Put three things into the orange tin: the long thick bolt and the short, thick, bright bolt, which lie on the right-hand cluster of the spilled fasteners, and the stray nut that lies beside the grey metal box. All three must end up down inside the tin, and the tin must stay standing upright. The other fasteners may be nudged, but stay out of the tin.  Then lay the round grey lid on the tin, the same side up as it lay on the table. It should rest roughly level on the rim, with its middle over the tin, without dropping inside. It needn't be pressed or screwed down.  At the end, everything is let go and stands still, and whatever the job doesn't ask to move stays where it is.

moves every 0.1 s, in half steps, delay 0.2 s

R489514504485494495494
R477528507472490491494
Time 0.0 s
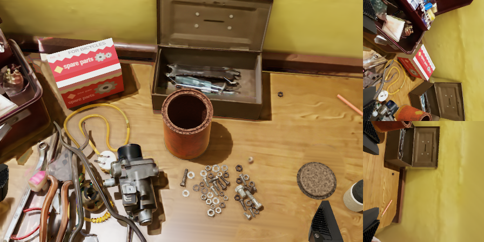C563 R562663302495527596600499506082e562640156 L426661318533557575591500460082e419656201

R470518514469486488488e576536567
R468518514469486488490e577544591
R472516516469486486486
R469518516469486490490
R469516518471486489487
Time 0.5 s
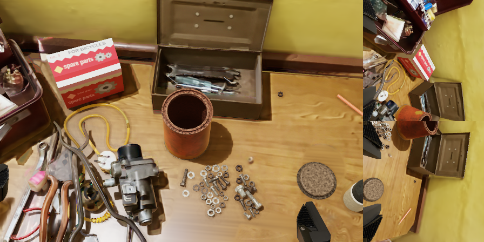C563 R557672303490553584599494516071e573647170 L426661318533557575591500460082e419656201

R471518518469486488491
R471522518469486488488
R487528517462488483491e620452674
R489532516455488480487e607438691
R489534514447484480491e607416703
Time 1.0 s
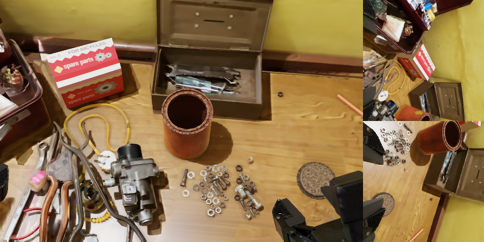C563 R546679306485572568595493529053e583652203 L426661318533557575591500460082e419656201

R492536514440484477487e598394711
R503540516438484473491e578382709
R511544516437486470487e546380695
R516546519445488468491e511392669
R518530519471496479494e500430596
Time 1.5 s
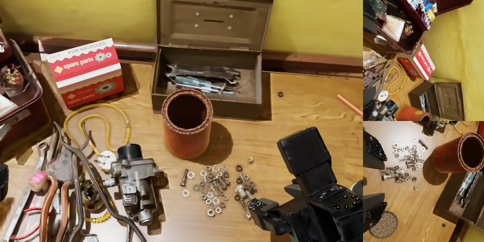C563 R537685307482589542590497544039e595642230 L426661318533557575591500460082e419656201

R504522511481496487491
R491522504478492490492
R487520509478492490494
R495512507487496494500e490460543
R499510506491496496493e496458533
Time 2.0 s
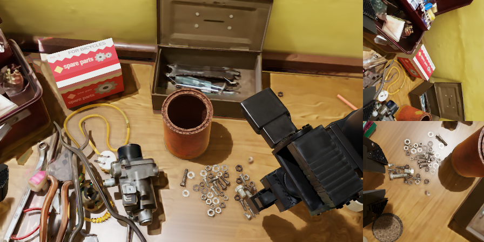C563 R537692309493599515586498551026e594627254 L426661318533557575591500460082e419656201

R501508506491496494493
R494512503489496494494
R493512504487496494500
R494512503487496494500e475462538
R497508505491496496500e484458532
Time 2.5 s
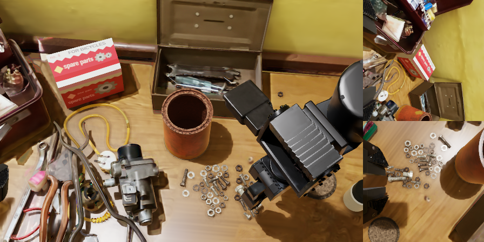C563 R534695310497600503584501555019e588619264 L426661318533557575591500460082e419656201

R505502507
R503502504
hold
hold
hold
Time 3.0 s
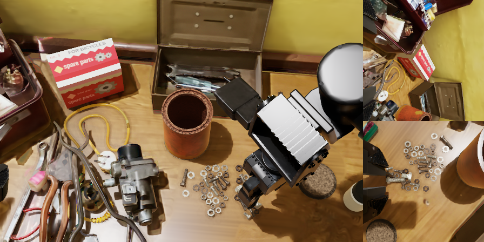C563 R534696310499600499583501556018e585616268 L426661318533557575591500460082e419656201

hold
R496528503
R491556504500498500500
R489558496
R491544496e493500504
R498524498e504480509
R507508503
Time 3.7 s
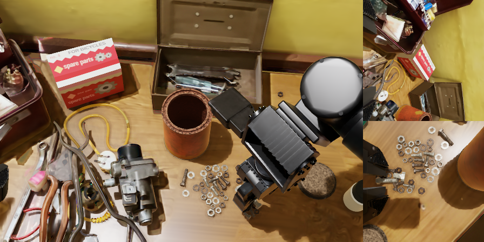C563 R532705311499600499582502557018e582619268 L426661318533557575591500460082e419656201

R506502501502498498482
R502502500500498500482
R500500500500500500488
R502500500500500500494
R502500500500500500494
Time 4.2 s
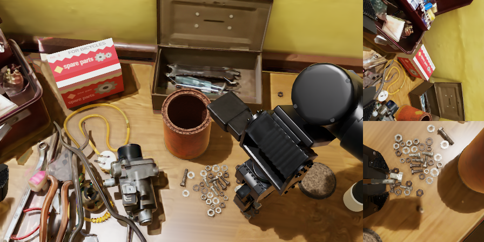C563 R532707311499600499582501558007e582617269 L426661318533557575591500460082e419656201

R502500500500500500494
R500472500
R500442500
R494414513e516434519
R490402520504500499494e511420524
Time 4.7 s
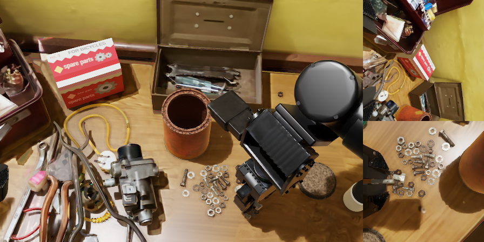C563 R532704310499600498582502557007e583615270 L426661318533557575591500460082e419656201

R477402541508500500494
R467412549511502502494
R454418554511502504494
R452422556509502504494
R452444558509504504494e456448525
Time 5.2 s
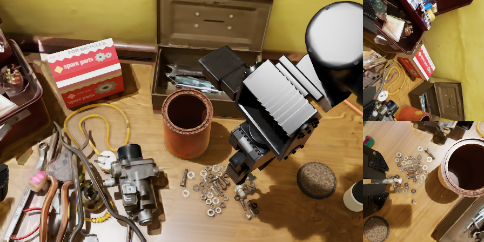C563 R526681317496600502583502556007e582600275 L426661318533557575591500460082e419656201

R452464558509504504494e451458522
R459476551507502503494
R457492549505502503494
R460504547505502503494
R463508538505502503494
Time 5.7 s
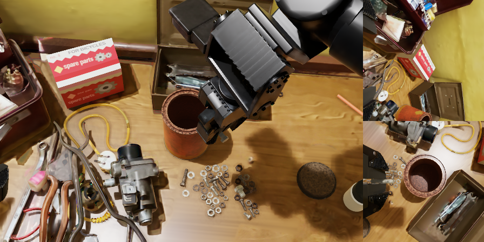C563 R513671332493599510584501555007e570591280 L426661318533557575591500460082e419656201

R471508528e465484507
R479506518500502502494e476478505
R490504520
R491506518504502499494
R486504513
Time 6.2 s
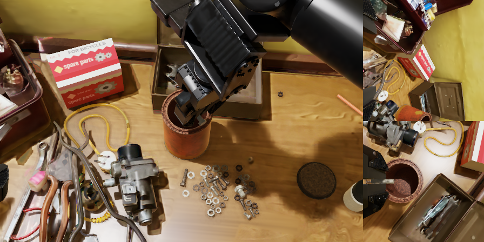C563 R506672338491599511584502554007e560589282 L426661318533557575591500460082e419656201

R488504511
R485506509
R490506510500500502494e486486501
R492504510e490484502
R498502511
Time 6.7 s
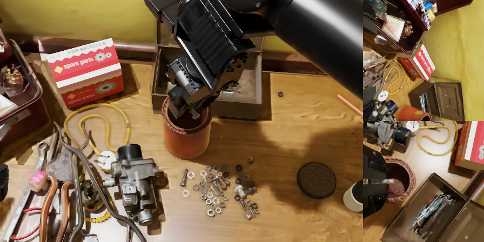C563 R503674341490599513584502554007e556589283 L426661318533557575591500460082e419656201

R497500505
hold
hold
hold
hold
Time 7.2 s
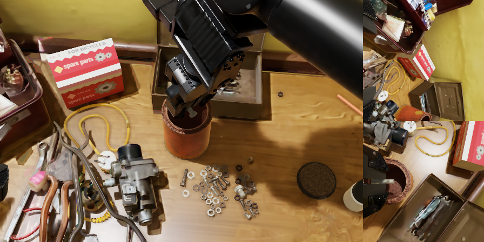C563 R502674342490599513584502554007e554587283 L426661318533557575591500460082e419656201

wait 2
R498512502
R496524503
R496530501
R498532500
R500520500500502500514
R500508498500502500509
R500502498500500500506
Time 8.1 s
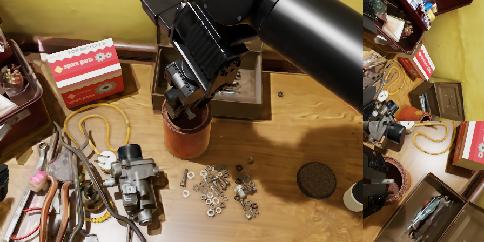C563 R502679344490599514584501554008e552589283 L426661318533557575591500460082e419656201

hold
hold
hold
hold
R502472498498500498500
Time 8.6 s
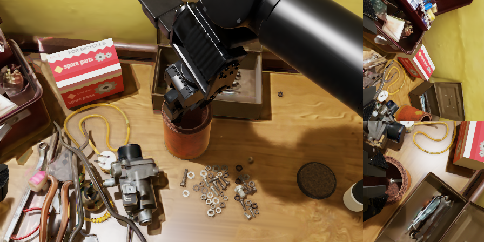C563 R502680343490599514585501553015e552589283 L426661318533557575591500460082e419656201

R503444495496502499500
R523456481495502497500
R541486461495502495500
R546506454495502495500
R537518452495500497506
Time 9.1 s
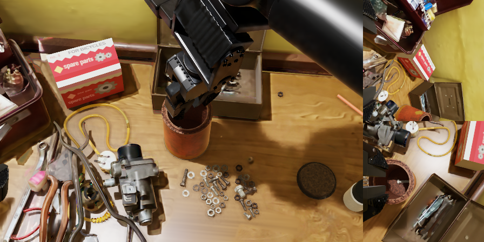C563 R505673340492599511585502552015e555587283 L426661318533557575591500460082e419656201

R539528448495500497506
R543532449493500497505e558506487
R539538450493500497505e548508486
R540544455495500495500
R538546456495500495500
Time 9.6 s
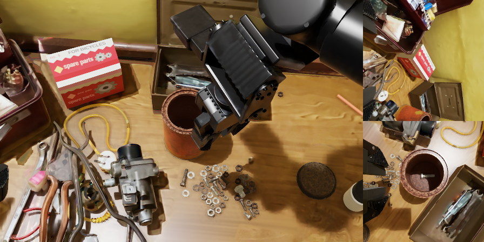C563 R515678328494600506586502550020e571590280 L426661318533557575591500460082e419656201

R531550461493500497500
R524550469495502497500
R519546474
R516538478496500499500
R511524486
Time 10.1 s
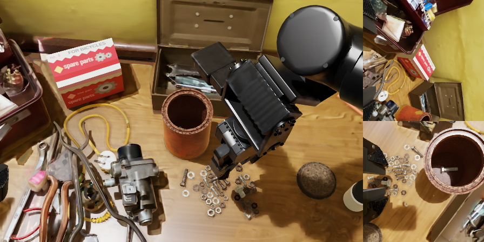C563 R523689320497600503587501549023e578594278 L426661318533557575591500460082e419656201

R508520490
R509520492498500498505
R506520491
R507516495
R505514495500502498500
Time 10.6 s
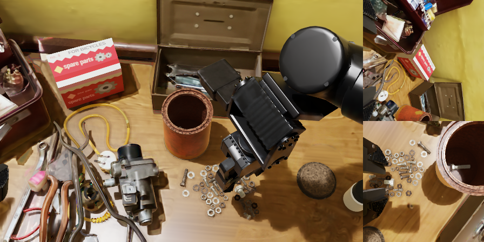C563 R526696317498600500587502549026e580598276 L426661318533557575591500460082e419656201

R505516495
R507516493
R505512493498500498500
R503506495
hold
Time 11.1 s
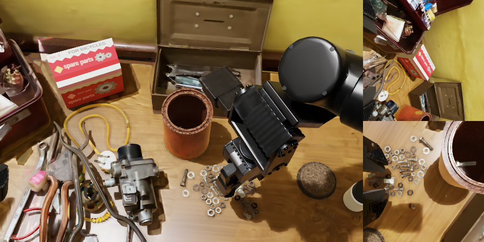C563 R527698316499600500588501548027e580599276 L426661318533557575591500460082e419656201

hold
hold
R496522503500506500500
R493542507500514500500
R497546505500512500500
R500538502
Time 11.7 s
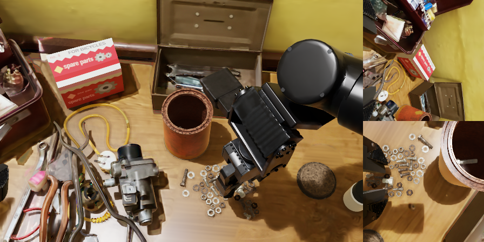C563 R526701316499600500589501546027e579601276 L426661318533557575591500460082e419656201

R500522502
R500510500
R500502500500500500473
R500502500500500500473
R500502500500500500481
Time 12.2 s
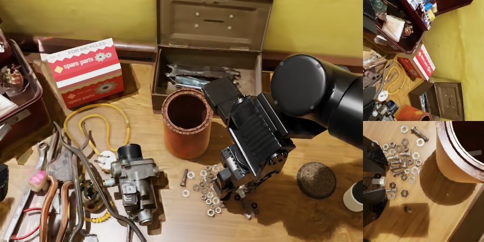C563 R526708316499600500591501542024e578604276 L426661318533557575591500460082e419656201

R500500500500500500485
R500500500500500500485
R500502500500500500485
R498474502
R498444502
R494412511504494501490
R490396520507490503490
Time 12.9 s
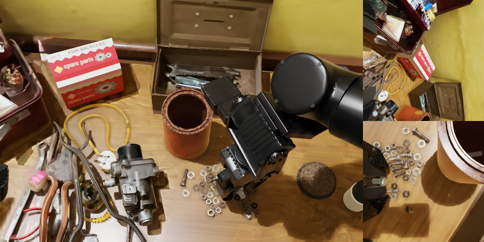C563 R526703316499600498591502542016e578602276 L426661318533557575591500460082e419656201

R484390522509488504490e515458501
R484390523509488504490e512458500
R475398529507486507490
R469400539509486506490
R459432549511488506490
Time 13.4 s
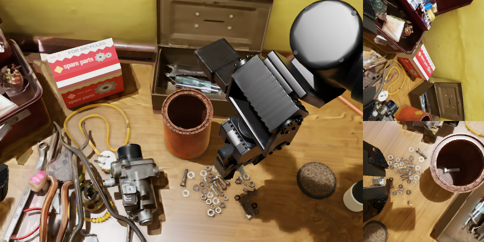C563 R523681319496600503587502550016e580593277 L426661318533557575591500460082e419656201

R452464556509488506490
R455484550505490505490
R456498547505494505490
R461508542505496503490e447488512
R463512532503496504490e451484510
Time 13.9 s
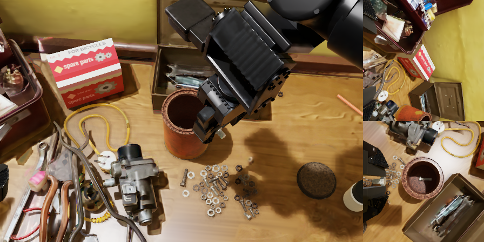C563 R513670331491599510580501559016e570588281 L426661318533557575591500460082e419656201

R478506533
R488504523502498500490
R489502516
R489502516502498502490
R489502514
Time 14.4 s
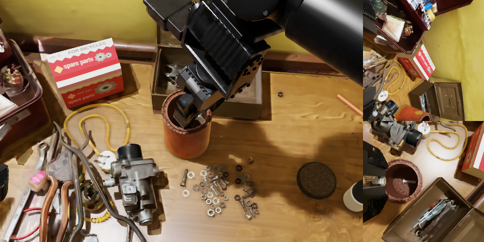C563 R506673338489599511578502562016e560586283 L426661318533557575591500460082e419656201

R490500512e480482502
R490502512500498500490e478480502
R495500517
R495500515502498500490
R496498509
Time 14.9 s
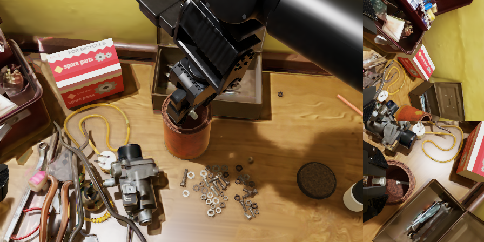C563 R503675342488599511577502563016e555584283 L426661318533557575591500460082e419656201

R499496504
R498496502
R498496502
R498496502
R500496502
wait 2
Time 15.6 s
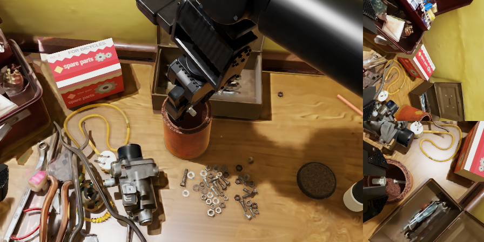C563 R502675342488599512577502564017e553584283 L426661318533557575591500460082e419656201

hold
hold
R498520502
R497540505
R498534498500500500514
R499516496500500500507
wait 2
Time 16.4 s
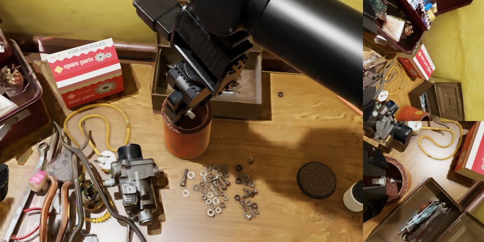C563 R502679343488598513577501564020e552586283 L426661318533557575591500460082e419656201

hold
hold
R502472500
R504442501500496502500
R530450519505494503500
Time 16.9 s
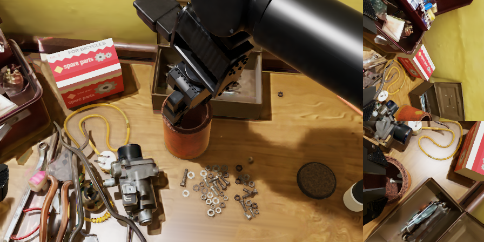C563 R502679343488598512577501564023e553586283 L426661318533557575591500460082e419656201

R557476530505496503500
R562494527502496502500
R558500527
R560508527502496502500
R567512530502496502500
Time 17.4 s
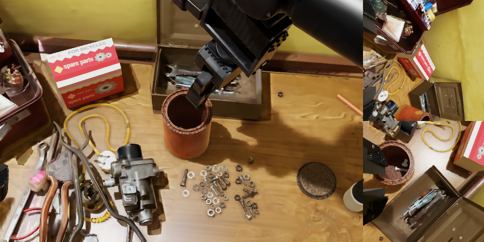C563 R513672349485598514574502568023e561581282 L426661318533557575591500460082e419656201

R567514528502496502500
R565512528
R567514528502498502500
R567514532502496502500
R571514531502496502500
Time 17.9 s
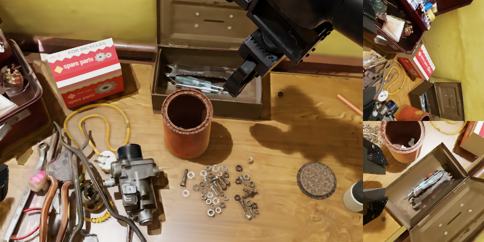C563 R529675356482597516571502570023e568582281 L426661318533557575591500460082e419656201

R569514529e524520495
R567526528502498502500e522530496
R553540522503498506500
R553544522503496504500
R543554514
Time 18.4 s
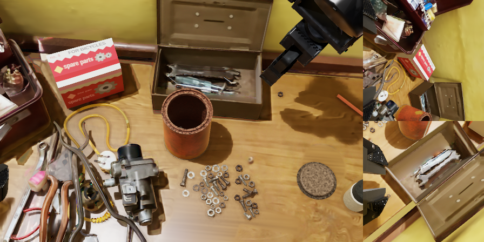C563 R544680364479596518568501573023e572587280 L426661318533557575591500460082e419656201

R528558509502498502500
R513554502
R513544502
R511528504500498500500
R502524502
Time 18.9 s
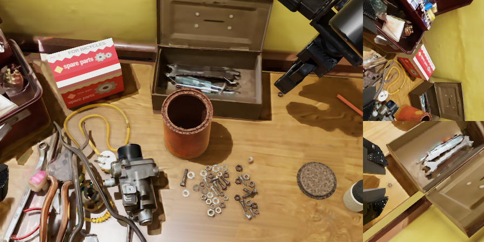C563 R551691366477596519567501575023e572594280 L426661318533557575591500460082e419656201

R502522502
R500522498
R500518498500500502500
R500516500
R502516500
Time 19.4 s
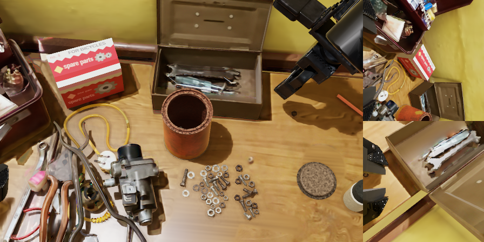C563 R551697366476595519566502575023e570598280 L426661318533557575591500460082e419656201

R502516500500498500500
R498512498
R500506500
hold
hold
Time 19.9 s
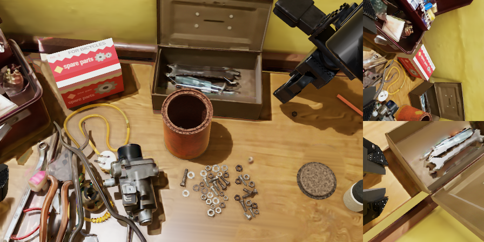C563 R551700366475595519565502576023e569601279 L426661318533557575591500460082e419656201

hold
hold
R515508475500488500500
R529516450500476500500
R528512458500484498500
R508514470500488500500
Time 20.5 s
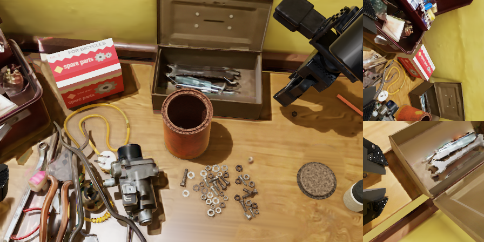C563 R553701364475595518561502579023e572600279 L426661318533557575591500460082e419656201

R505520475500486502500
R517532480500492500500
R508540486
R499526494
R502512500
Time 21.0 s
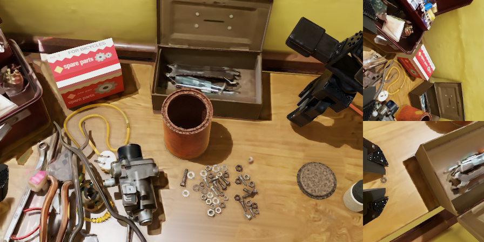C563 R557708356473595515552501585023e582600275 L426661318533557575591500460082e419656201

R503502504500500500484
R500500500500500500484
R500502498500500500488
R499502496
hold
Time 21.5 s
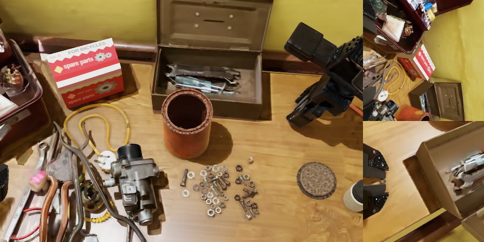C563 R557709357473595515552501585009e581602275 L426661318533557575591500460082e419656201

hold
hold
R493470495
R485438495500502498500
R456408496500506498500
R429398493499510496500
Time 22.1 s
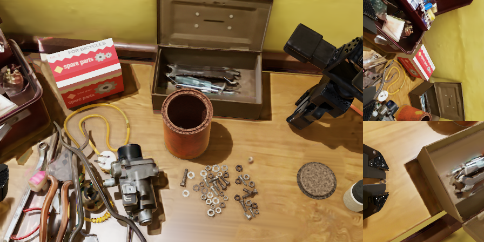C563 R557706355474595514553502585009e582599275 L426661318533557575591500460082e419656201

R416396488497508496500
R416396486497508496500e483460509
R414402488499510496500e474470511
R404406486498510498500
R409432485498506498500
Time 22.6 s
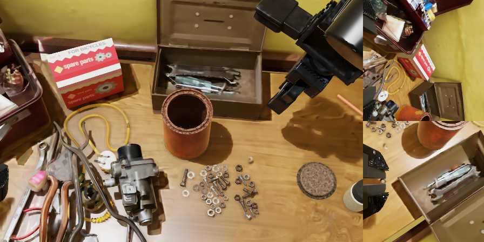C563 R542684352480597514561502579009e581587277 L426661318533557575591500460082e419656201

R423456491499508496500
R435474488499510496500
R450482494
R452494493500504498500
R447504490497506496500
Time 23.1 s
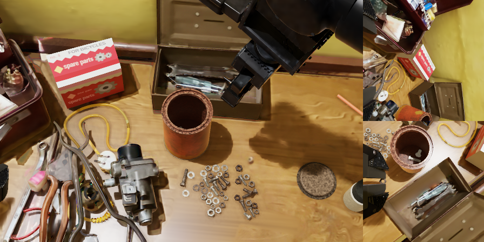C563 R522672347483598513567502574009e570583281 L426661318533557575591500460082e419656201

R436506486498506500500
R454504493500506500500
R473502497
R473502495498502500500e474488503
R479502498e474486503
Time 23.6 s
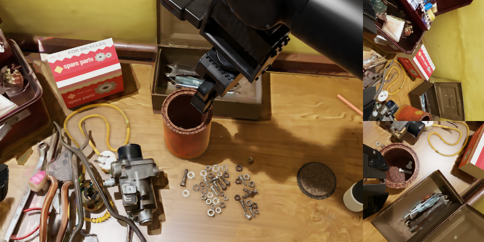C563 R509673344485598512570502571009e561586282 L426661318533557575591500460082e419656201

R484500503501502496500
R488500502
R485500499
R487500498500502500500
R485500499
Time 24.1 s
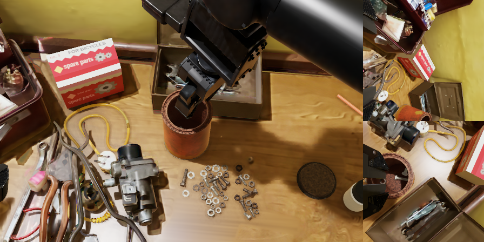C563 R505674343487598511571502570009e556585283 L426661318533557575591500460082e419656201

R484500499500502500500
R490500500e486486501
R494498499e492486500
R507496507
R503496504
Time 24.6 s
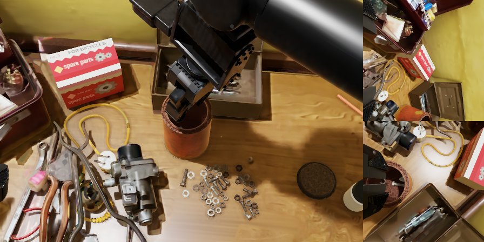C563 R501675342486598510572503569009e553585283 L426661318533557575591500460082e419656201

R501496504
R500496502
R500496502
hold
hold
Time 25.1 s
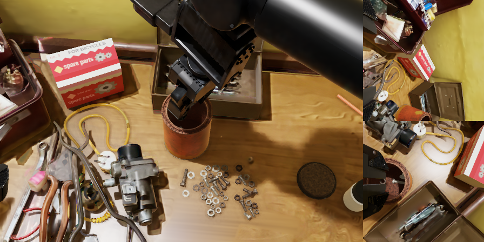C563 R502675343487598511572502569009e553584283 L426661318533557575591500460082e419656201

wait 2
R498512500
R498522502
R498530500
R498532498
R498520498500502498508
R500510498500502498508
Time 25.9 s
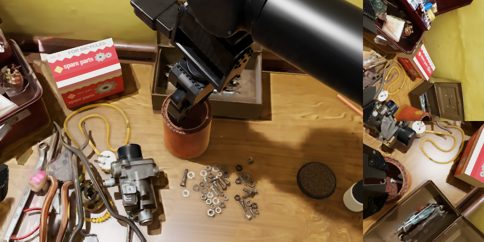C563 R502678343487598512572501569010e552585283 L426661318533557575591500460082e419656201

R500502498500500500507
hold
hold
hold
hold
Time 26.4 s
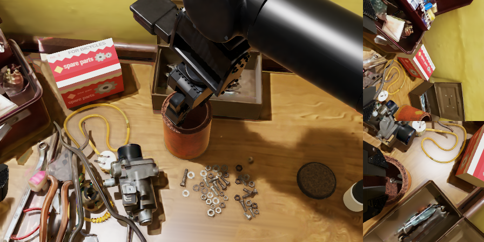C563 R502680343488599512572501569017e552586283 L426661318533557575591500460082e419656201

R504472499498504500500
R507440496498506500500
R536452495500508498511
R560482486502508498511
R569504476498506498508
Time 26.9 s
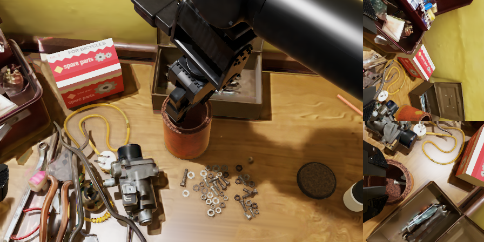C563 R503674342488599511574502567018e554584283 L426661318533557575591500460082e419656201

R562510474498504500513
R562516474498504500511
R566520473498506498509e566498483
R537512481e537490489
R542514484500502498511
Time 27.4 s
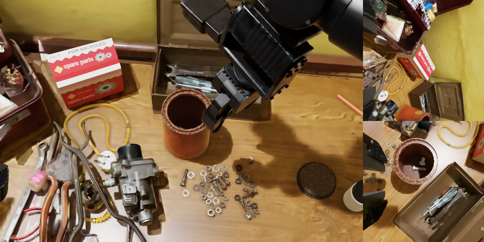C563 R521675336489599510579502561036e573585280 L426661318533557575591500460082e419656201

R553518481500504500510
R573526476500506498508
R539518480
R535522481498502498512
R547530481498504498511
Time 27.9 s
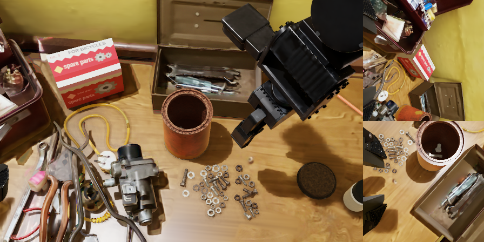C563 R533679333491599511581501559046e583585276 L426661318533557575591500460082e419656201

R567538477498506498509
R537524482
R531528482498504500511
R539538480498504500510
R559550476498506498508
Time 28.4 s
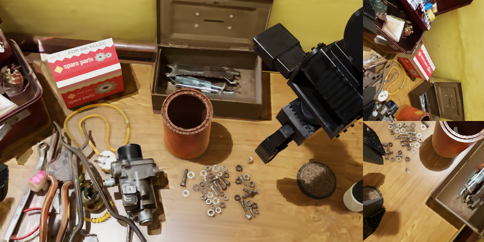C563 R543685329492599510583501556057e591588272 L426661318533557575591500460082e419656201

R533530483
R529530482498504498511
R533536483498504500511
R541542482498504498509
R531534484498504498505
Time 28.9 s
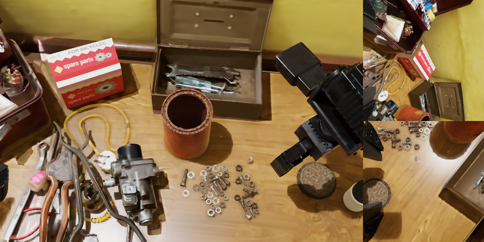C563 R553694326493599510585501552070e597592268 L426661318533557575591500460082e419656201

R518520488
R518516490498502500506
R515516493498502500506
R515516493500502500505
R515514493
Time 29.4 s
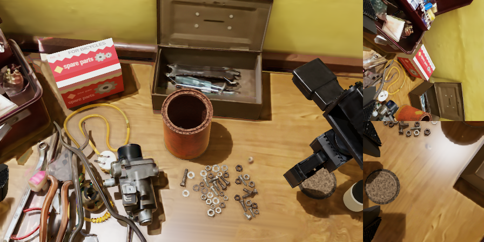C563 R560700323493599509587501550079e600594265 L426661318533557575591500460082e419656201

R513512491
R509512492
R511512494498502500500
R509512494
R507506496
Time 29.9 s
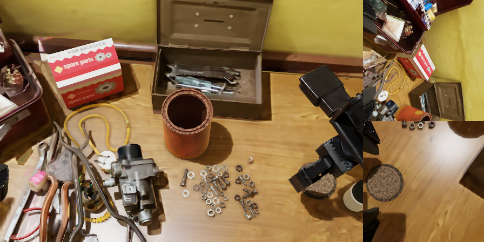C563 R562703322494599509587501549082e601595264 L426661318533557575591500460082e419656201

R504502497
R504502499
hold
hold
hold
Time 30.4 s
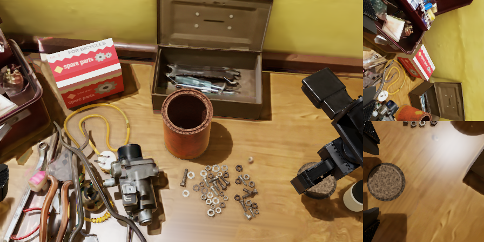C563 R563704321493599509587502549082e601596263 L426661318533557575591500460082e419656201

hold
R500520500
R500540502
R499546496
R497538496
R498522498
R498510498
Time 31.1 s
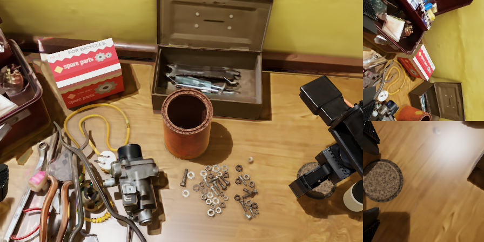C563 R564711322494599509588501548082e600599264 L426661318533557575591500460082e419656201

R498502500500498500483
R498502500500498500483
R496502501500500500485
R496500501500500500491
R498500500500500500495
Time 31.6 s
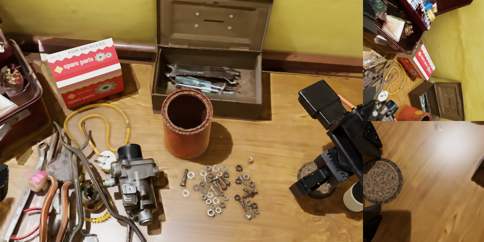C563 R564713321494599508587501549072e600600264 L426661318533557575591500460082e419656201

R498500500500500500495
R498500500500500500495
R492470502500500500505
R487442505
R458418523502506500500
R437414533502512500500
R419416536502514502500e465490527
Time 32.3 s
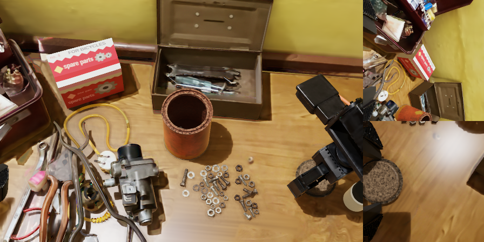C563 R561706321494600507588502547071e599598265 L426661318533557575591500460082e419656201

R426418539502514500500e463492528
R423422535502514502500
R421422536502514500500
R422426540504514499500
R416434541504514499500
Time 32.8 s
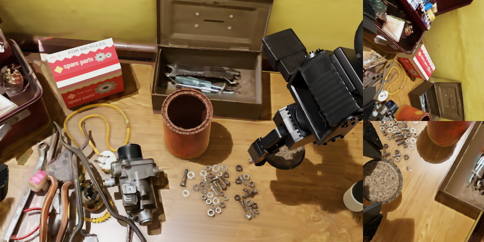C563 R542687328495600508593502536071e590594272 L426661318533557575591500460082e419656201

R425458535502514500500
R433478532502512500500
R441488530500510498500
R463490519500506498500
R463496521502506500500e461512510
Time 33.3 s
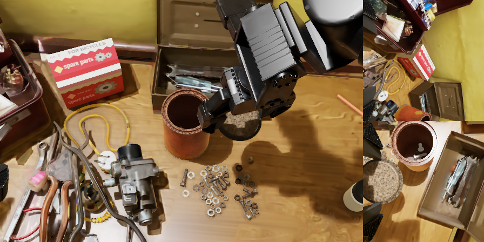C563 R522676335496599509597502526071e576590279 L426661318533557575591500460082e419656201

R460504524502508500500e455518509
R442506517500508502500
R456502517500508500500
R478500512
R483502509
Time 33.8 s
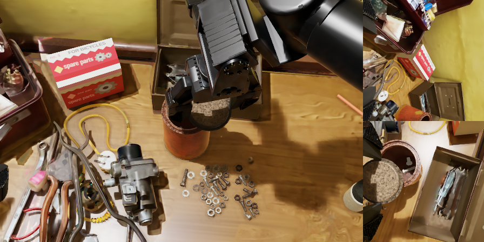C563 R510676340497599510598501520071e564592282 L426661318533557575591500460082e419656201

R483504509500504500500
R479504508
R485502507
R489500506500502500500
R489502506
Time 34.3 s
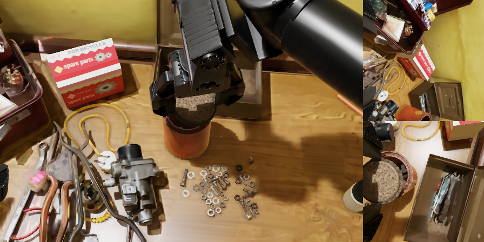C563 R505676342497599510598502518071e556592283 L426661318533557575591500460082e419656201

R487502507500504500500
R491502506
R496500503
hold
hold
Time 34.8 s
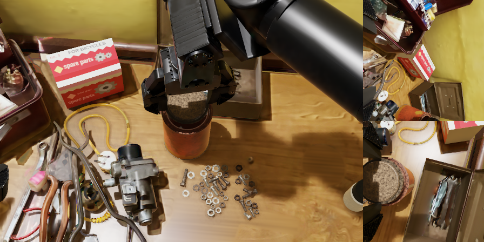C563 R502677343497599510599502516071e552593283 L426661318533557575591500460082e419656201

hold
R502512500
R502526498
R501530496
R499524496
R498512498500500500514
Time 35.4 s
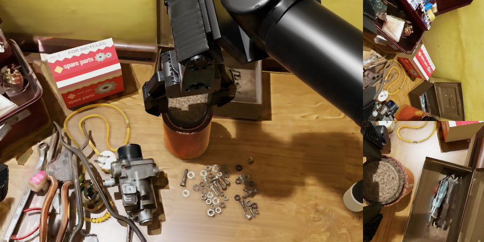C563 R502681343497599510599501516071e552594283 L426661318533557575591500460082e419656201

R498504500500500500512
R500500502500500500510
R500500502500500500506
hold
hold
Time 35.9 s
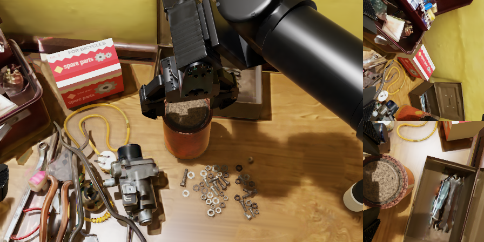C563 R502682343497599510599501516082e552595282 L426661318533557575591500460082e419656201

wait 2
R503470495
R506440491
R518438476
R525458462
R524476459e575504487
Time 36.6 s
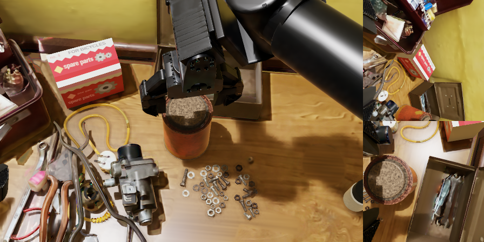C563 R503676341498600509599501515083e556593282 L426661318533557575591500460082e419656201

R515480464e553502490
R506488476
R508492480
R511490482
R513492483
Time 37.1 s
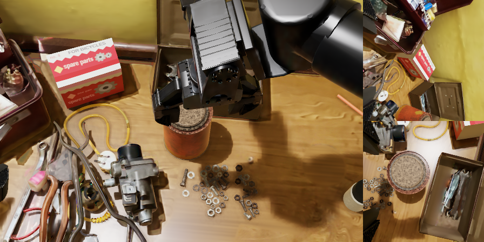C563 R508671333497600510599501516083e571592280 L426661318533557575591500460082e419656201

R510492488
R508492488
R508492488e516482497
R508492488e516478497
R511494492
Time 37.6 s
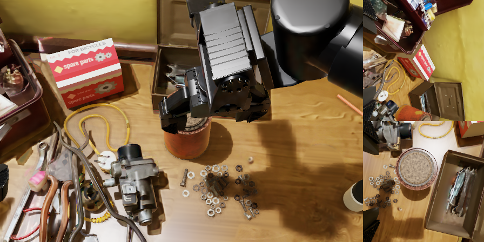C563 R511669330497600509599502516083e575591279 L426661318533557575591500460082e419656201

R507498495
hold
hold
hold
hold
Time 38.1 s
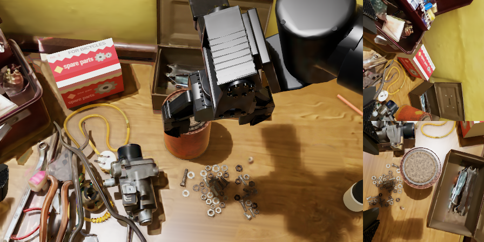C563 R512669328497599510599501516083e578589278 L426661318533557575591500460082e419656201

hold
hold
hold
hold
hold
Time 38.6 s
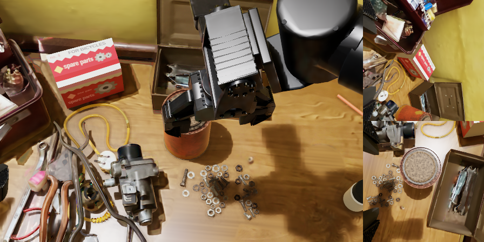C563 R512669328497599510599501516083e578589278 L426661318533557575591500460082e419656201

hold
hold
hold
hold
hold
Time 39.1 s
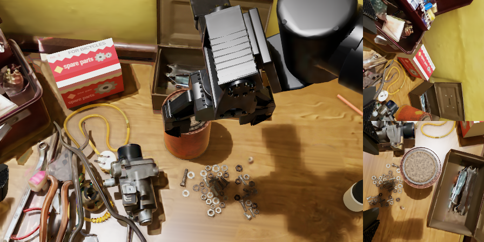C563 R512669328497599510599501516083e578589278 L426661318533557575591500460082e419656201

done
